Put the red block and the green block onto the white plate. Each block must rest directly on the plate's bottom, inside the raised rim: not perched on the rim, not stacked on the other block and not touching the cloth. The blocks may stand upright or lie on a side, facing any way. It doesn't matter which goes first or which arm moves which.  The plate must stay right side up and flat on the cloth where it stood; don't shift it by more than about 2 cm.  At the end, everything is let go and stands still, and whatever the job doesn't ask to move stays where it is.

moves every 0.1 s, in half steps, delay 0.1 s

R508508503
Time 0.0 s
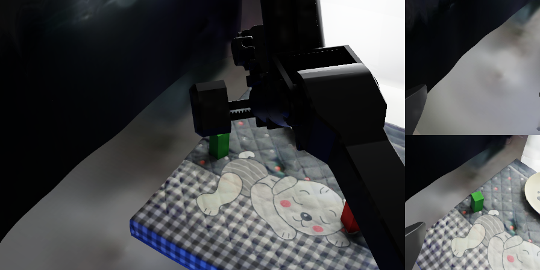C543 R517609382483562577598500522087 L395612358484566573598499522086

R527530512497504499500
R556560521495508498500
R585588523494510496500
R606608515492512497500
R619622501493514499500
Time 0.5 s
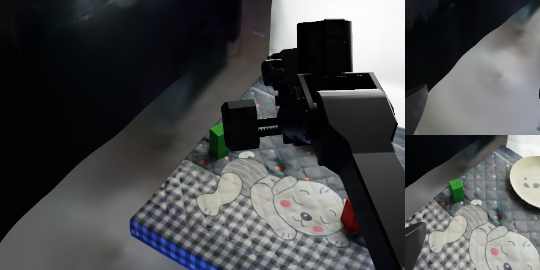C543 R533625386490566575599499514087 L395612358484566573598499522086

R624626483494516501500
R616622465494514501500
R599608452496514502500
R578590449498512501500
R554568455501510502500
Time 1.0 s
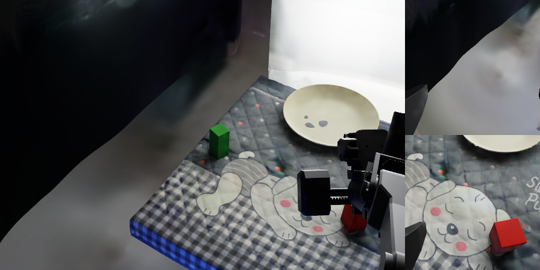C543 R560653376499569573600501501087 L395612358484566573598499522086

R531540471
R510514489
hold
hold
hold
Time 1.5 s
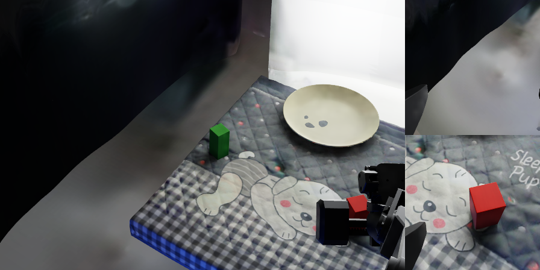C543 R564658373500568573600501499087 L395612358484566573598499522086

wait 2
R503506512502500499486
R505510522504500500486
R505510520504502500500
R506512517504502500505
R505516520506502499500
R504514518
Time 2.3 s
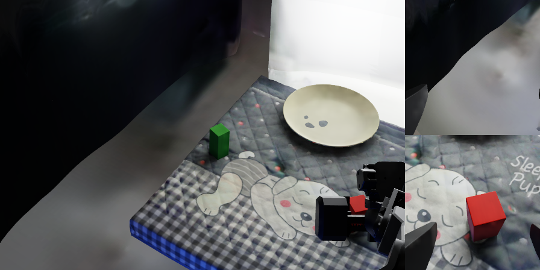C543 R565661378501565576600501498072 L395612358484566573598499522086

R502516519506500499500
R502520519506500499500
R504518514
R502516514
R500518515
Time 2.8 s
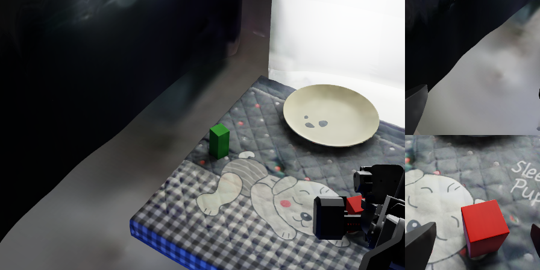C543 R566666382501563578600501498072 L395612358484566573598499522086

R501520517
R503520516
R502520514
R501518513
R501514511501500502489
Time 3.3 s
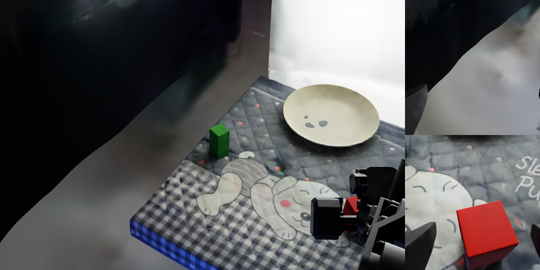C543 R566671385501563578600501498072 L395612358484566573598499522086

R501510511500500500489
R501506506502502499460
R501502502502500499460
R500500500500500500468
R500500500500500500483
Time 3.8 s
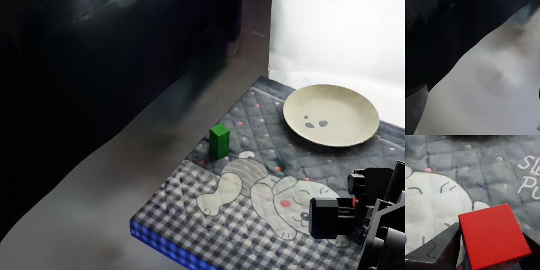C543 R566672387501562578600501498034 L395612358484566573598499522086

R500500500500500500484
R499502498500500500484
R500492500
R500484500
R500476500
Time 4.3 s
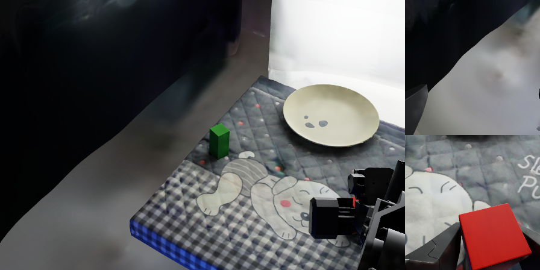C543 R566671387501562578600501498034 L395612358484566573598499522086

R500470500
R500468500
R501468502
R500472500
R501468502
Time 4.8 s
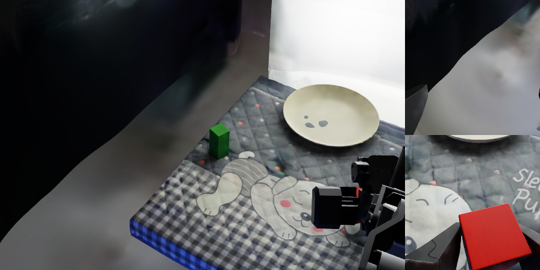C543 R566664387501562578600501498034 L395612358484566573598499522086

R503468501
R503470501
R500482500
R500494500
hold
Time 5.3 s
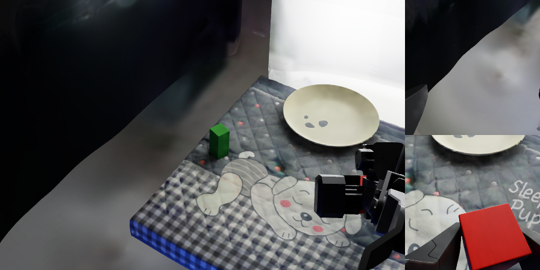C543 R566659387501562578600501498034 L395612358484566573598499522086

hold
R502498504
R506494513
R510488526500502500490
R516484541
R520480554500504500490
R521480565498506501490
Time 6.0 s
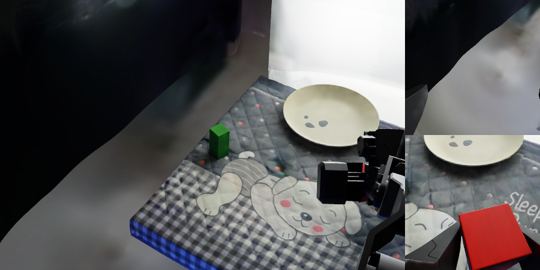C543 R569656395502562578600501497034 L395612358484566573598499522086

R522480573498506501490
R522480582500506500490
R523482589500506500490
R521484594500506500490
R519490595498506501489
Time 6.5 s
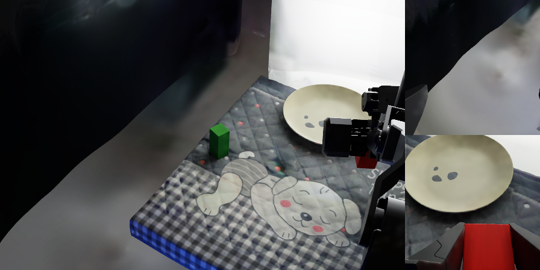C543 R574652416507563577600501491012 L395612358484566573598499522086

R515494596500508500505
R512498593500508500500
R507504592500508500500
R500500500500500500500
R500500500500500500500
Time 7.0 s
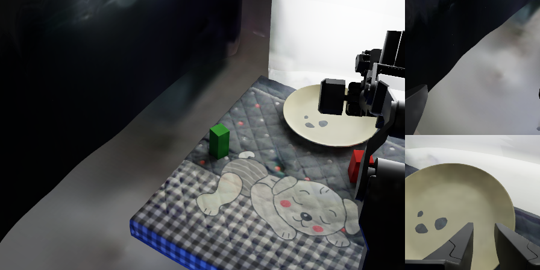C543 R576652434511564576599501486016 L395612358484566573598499522086

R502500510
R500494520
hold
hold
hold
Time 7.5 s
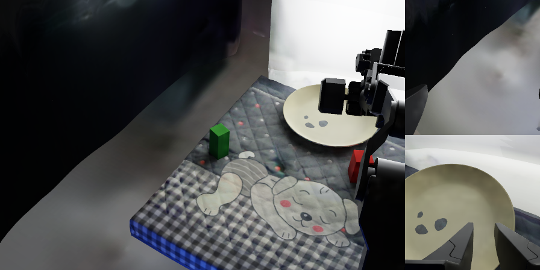C543 R577652435511564576599501486016 L395612358484566573598499522086

hold
R499500487502500499540
R495502476504498500540
R497506469504498500540
R496502471504496500519
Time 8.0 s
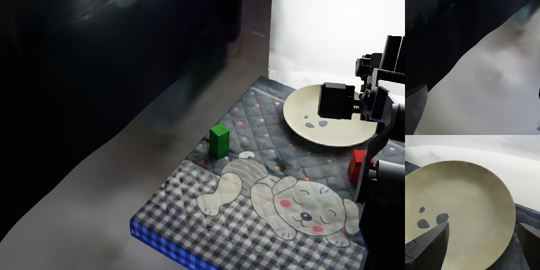C543 R576653431510562578599501487066 L395612358484566573598499522086

R496502471504498498505
R497502470504498498500
R499502478
R499502478504498500500
R496504473
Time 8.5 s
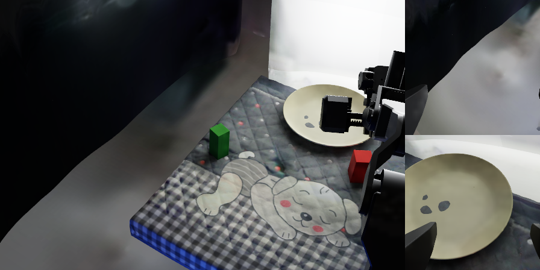C543 R575653425509560580599501488071 L395612358484566573598499522086

R495506469504496500500
R497506469
R497504470504498498500
R496502471505498498500
R497504479
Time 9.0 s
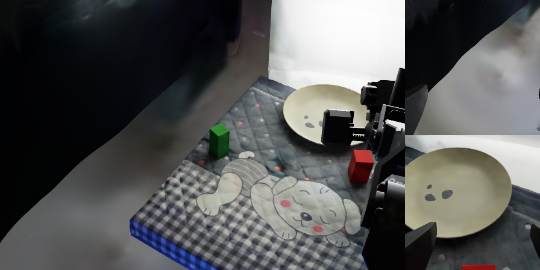C543 R574654417507556582600501490071 L395612358484566573598499522086

R497506479
R499506478
R498506477
R497504479
R498504481
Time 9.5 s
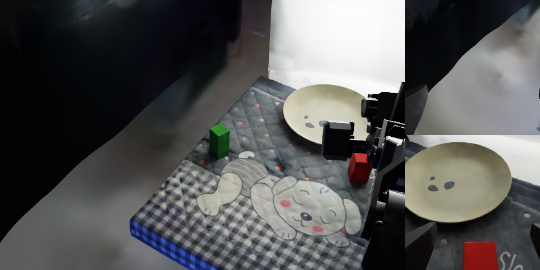C543 R574655412507556583600501491071 L395612358484566573598499522086

R500506485
R499504487
R498504490
R498506490
R499506489
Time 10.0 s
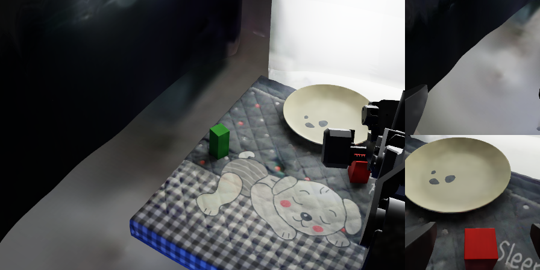C543 R573656409507556583600501491071 L395612358484566573598499522086

R499506489
R499506489
R498504492
R498504492
R500506491
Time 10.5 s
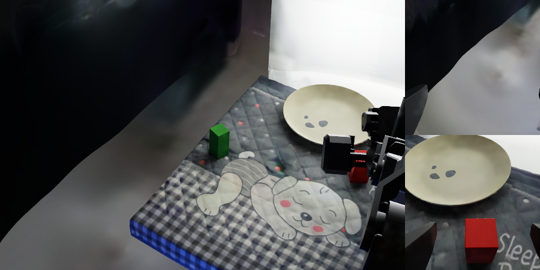C543 R573657407507556583600501491071 L395612358484566573598499522086

R500506491
R500506491
R498504490
R498504490
R498504492
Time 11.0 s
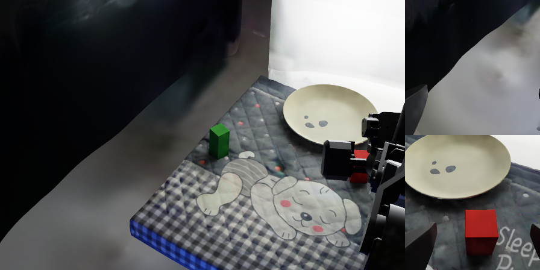C543 R573658405507556583600501491071 L395612358484566573598499522086

R500504496
hold
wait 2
R501512506500498500496
R501522511
R501522513
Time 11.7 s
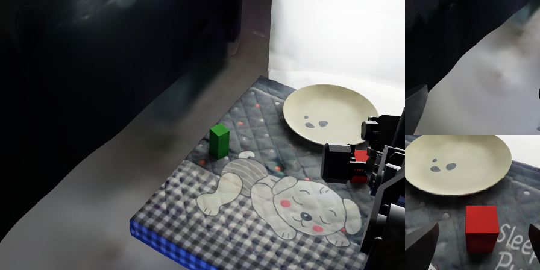C543 R573661406506556583600501492064 L395612358484566573598499522086

R502520514
R503522516501498502500
R502522514
R502522514
R501522517
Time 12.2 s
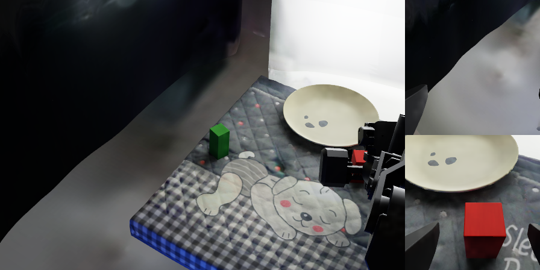C543 R574666409505555583600501493067 L395612358484566573598499522086

R502520514500498500500
R501518513
R501520513
R501516511500500500486
R500512509500500500486
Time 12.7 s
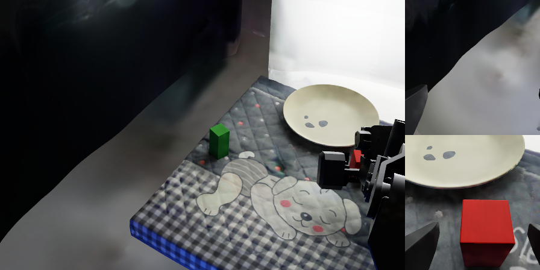C543 R573671412504555583600501494055 L395612358484566573598499522086

R502506505500500500460
R501502502500500500462
R501500502500500500470
R500500500500500500483
R500500500500500500484
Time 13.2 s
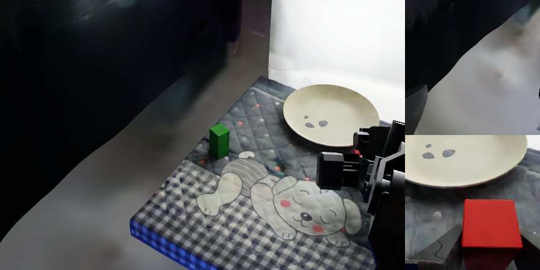C543 R574672413504555583600501494028 L395612358484566573598499522086

R500500500500500500484
R500492500
R500484500
R500476500
R501470502
R501468502
R501470502
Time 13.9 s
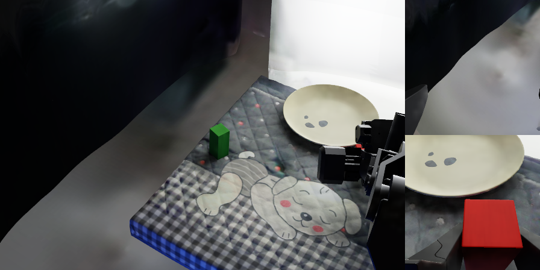C543 R574666413504555583600501494028 L395612358484566573598499522086

R503470501
R500470500
R500468500
R500470500
R503482501
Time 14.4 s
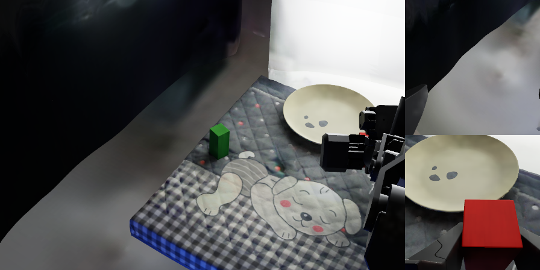C543 R574659413504555583600501494028 L395612358484566573598499522086

R503494501
hold
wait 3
R501500506
R503498521500502500490
R506496541500504500490
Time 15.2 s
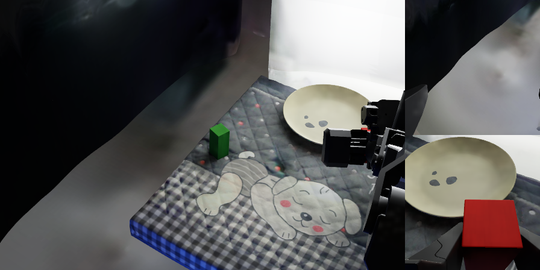C543 R574658415504555583600501494028 L395612358484566573598499522086

R506494561498506501490
R505496574498506501490
R503494584498506501490
R499498593500508500490
R497502594499508498490
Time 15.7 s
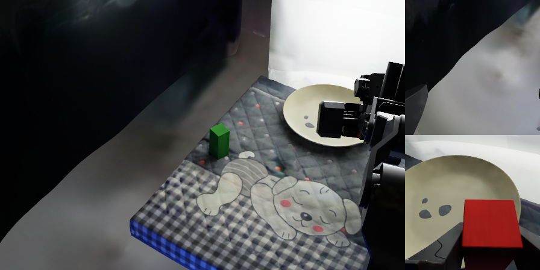C543 R575657434508556582599501489028 L395612358484566573598499522086

R491506590499508498490
R485506584500508500490
R482510576500508500490
R483512565500506500490
R484510551500506500490
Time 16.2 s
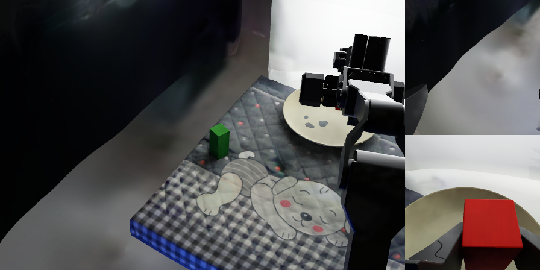C543 R571660454514556581599500483028 L395612358484566573598499522086

R488508536
R490506522
R495502509
hold
hold
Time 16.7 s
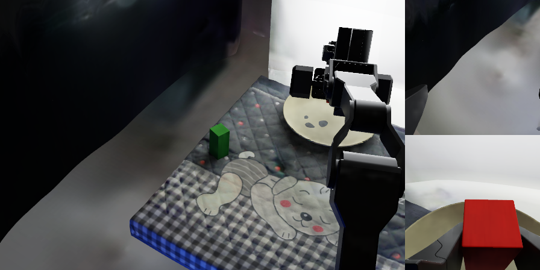C543 R569661459516556581598500481028 L395612358484566573598499522086

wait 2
R497514499
R496524500500502500490
R496524500
R496524500
R496526500
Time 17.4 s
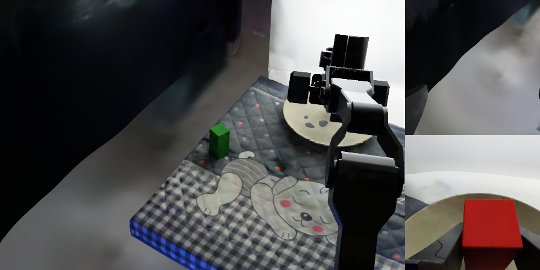C543 R568665459516556581598500480028 L395612358484566573598499522086

R497524499
R499522498
R498518501
R498516501
R498512501
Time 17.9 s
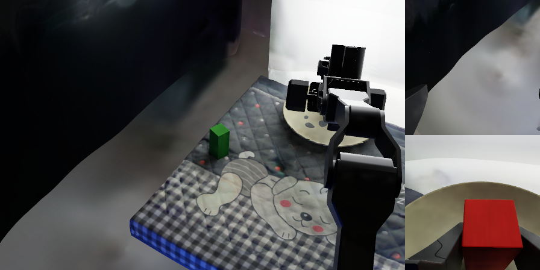C543 R568670459516556581598500480028 L395612358484566573598499522086

R497508499500500500527
R500506500500500500527
R499506498500500500521
hold
hold
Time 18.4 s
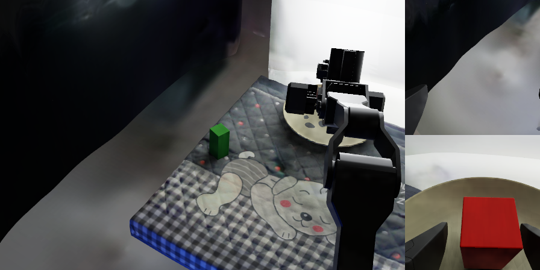C543 R568671459517556581598500480052 L395612358484566573598499522086

hold
hold
hold
R500492500500500500512
R499484498500500500512
R500476496
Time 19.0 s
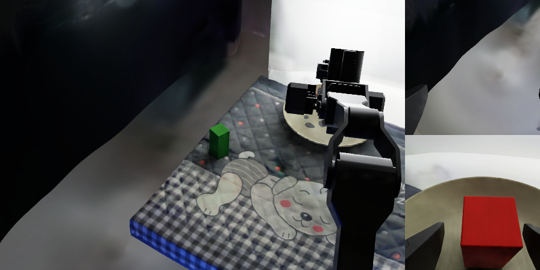C543 R568670458516556581598500480066 L395612358484566573598499522086

R499472494
R498472492
R498474492
R498472490
R498472490
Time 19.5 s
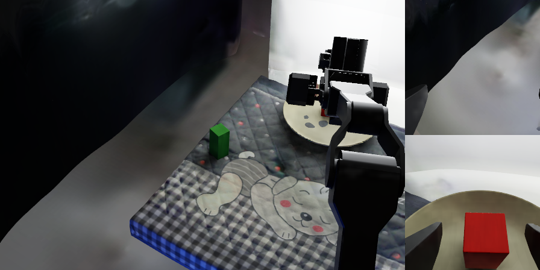C543 R568663457517556581598500480063 L395612358484566573598499522086

R498472490
R498474490
R499484494
R499496498
hold
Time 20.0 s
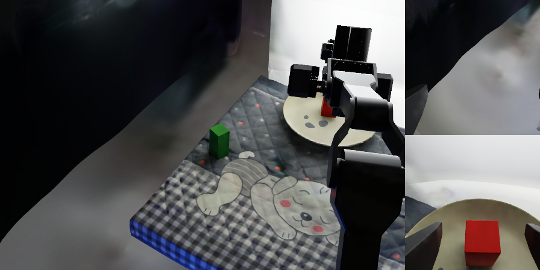C543 R567658455517556581598500480063 L395612358484566573598499522086

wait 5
R476502491496490500500
R405504466483464497500
R327504429473432493500
R276500389470408492500
R278500360474404496500
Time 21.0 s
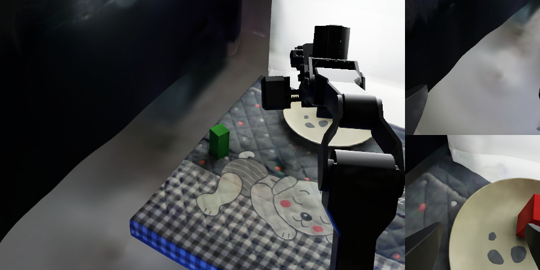C543 R539658442487568572598497521063 L395612358484566573598499522086

R319496358480416500500
R388494399487444501500
R456496456494476501500
R491498491
hold
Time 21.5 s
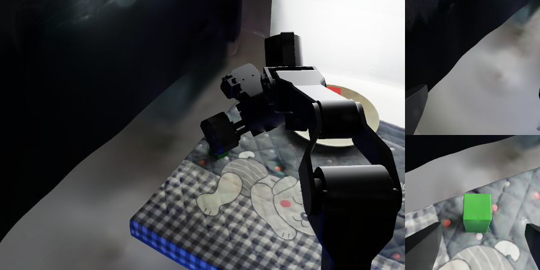C543 R514657422460574554581502558063 L395612358484566573598499522086

hold
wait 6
R494508505
R491518509
R487520510
R489524509
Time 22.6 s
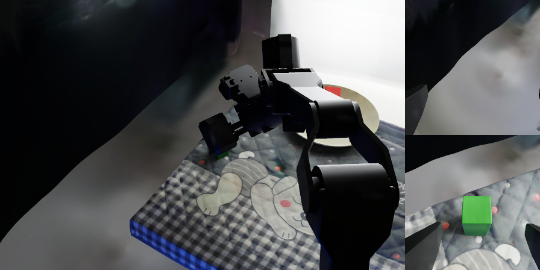C543 R512659423460574554581502559063 L395612358484566573598499522086

R488524512503502501500
R490524511
R490524511
R490524511
R490522511
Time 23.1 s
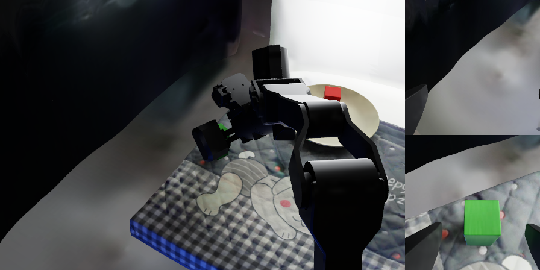C543 R510665426460573555582501558063 L395612358484566573598499522086

R492520510
R492516512
R493514510500500500486
R496514506500500500486
R500508504500500500460
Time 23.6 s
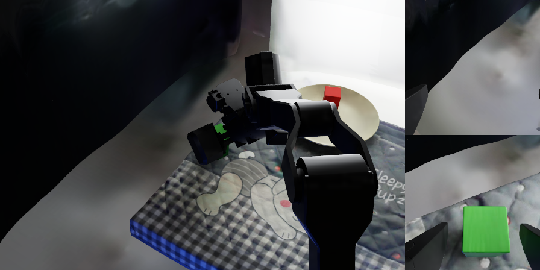C543 R508669428460573555582501558042 L395612358484566573598499522086

R498504501500500500467
R500500500500500500472
R500500500500500500486
R501500502500500500486
R500500500500500500486
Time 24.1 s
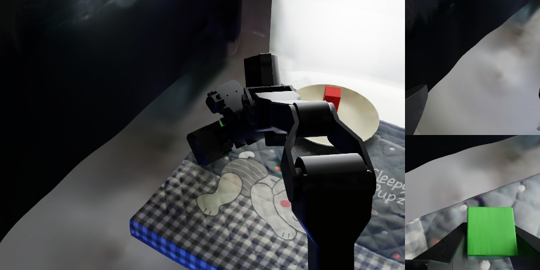C543 R508669428460573555582501558024 L395612358484566573598499522086

R500492500
R499486498
R500474500
R501472502
R500468500
R500470500
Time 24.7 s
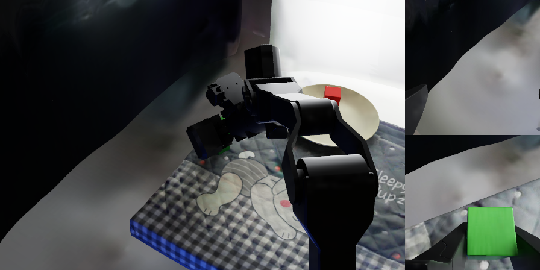C543 R508664428460573555582501558024 L395612358484566573598499522086

R500472500
R499470503
R500468500
R500470500
R500484500
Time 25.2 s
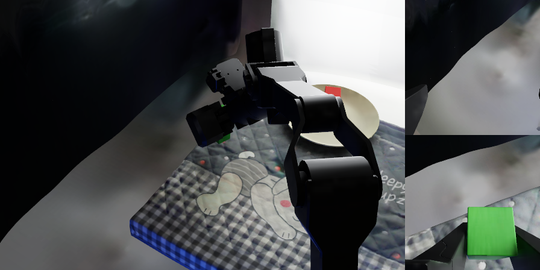C543 R508657428460573555582501558024 L395612358484566573598499522086

R498492501
hold
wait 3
R526500514499510498490
R592502548497536497490
R677502580495570498490
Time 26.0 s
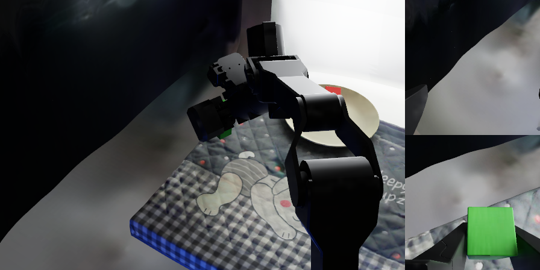C543 R514656432465574558586501551024 L395612358484566573598499522086

R739504586497594499490
R761500566500598500490
R730500536503584501490
R655500513503556501490
R563500504502524499490
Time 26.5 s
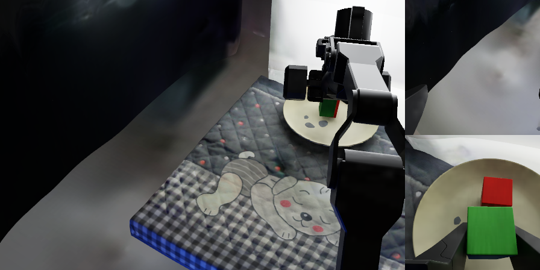C543 R569657446514574565598500480024 L395612358484566573598499522086

R510500502
R496502502
hold
hold
hold
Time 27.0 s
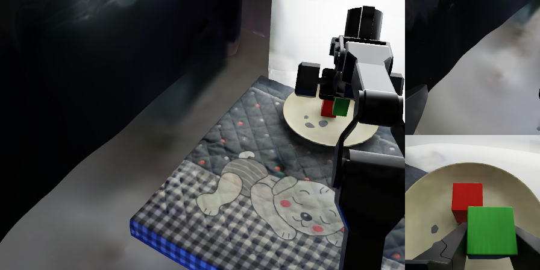C543 R569657446515574565598500478024 L395612358484566573598499522086

R502514499
R500524500
R499530498
R502528499
R498530501
R500528500500498500490
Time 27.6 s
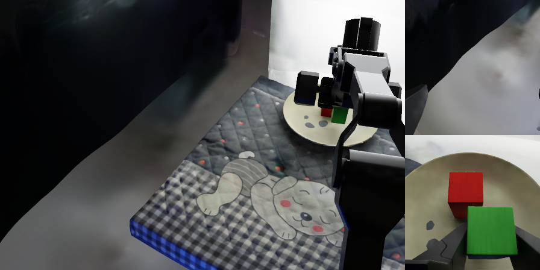C543 R570663446515574565598500478024 L395612358484566573598499522086

R502524499
R499520498
R497516499
R499514498
R503506501500500500527
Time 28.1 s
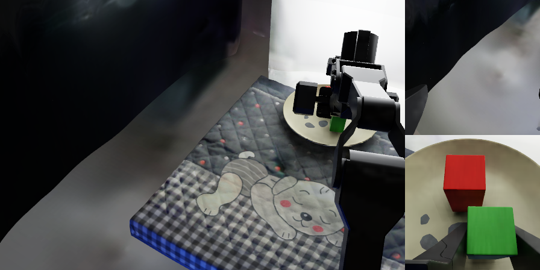C543 R570668445514574565598500479024 L395612358484566573598499522086

R500502500500500500527
R500500500501500502522
hold
hold
hold
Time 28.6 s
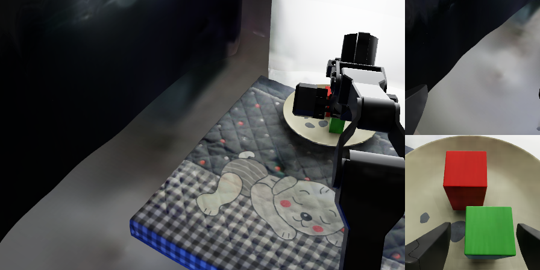C543 R569668446514575565598500479050 L395612358484566573598499522086

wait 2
R500490500
R499484498
R498474496
R498470495
R497470493
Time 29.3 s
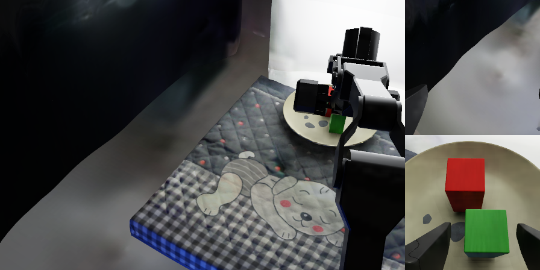C543 R569664445514575565598500479050 L395612358484566573598499522086

R498482496
R500480496
R498478492
R498470490
R498480495
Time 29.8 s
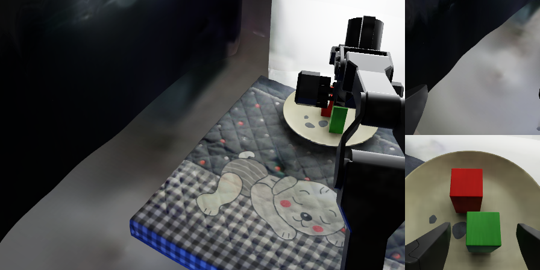C543 R569658443514574565598500479050 L395612358484566573598499522086

R498482495500500500531
R497478493500500500531
R499470489500500500518
R499478494
R499492498
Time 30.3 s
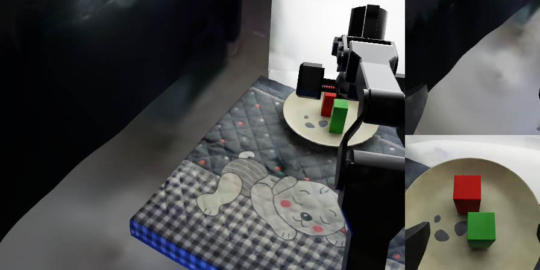C543 R569653441514574565598500479080 L395612358484566573598499522086

hold
hold
hold
hold
hold
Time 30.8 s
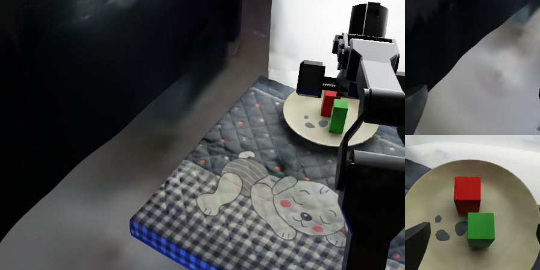C543 R569653441514574565598500479080 L395612358484566573598499522086

hold
hold
hold
hold
hold
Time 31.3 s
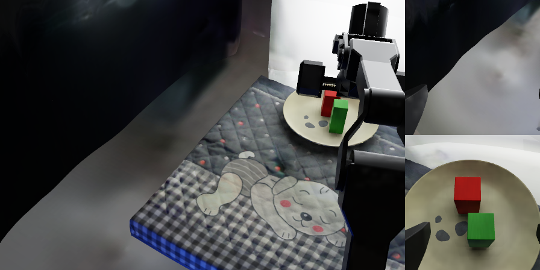C543 R569653442514574565598500479080 L395612358484566573598499522086

hold
hold
hold
hold
hold
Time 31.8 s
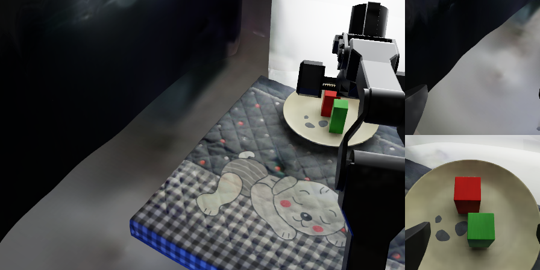C543 R569653442514574565598500479080 L395612358484566573598499522086

done
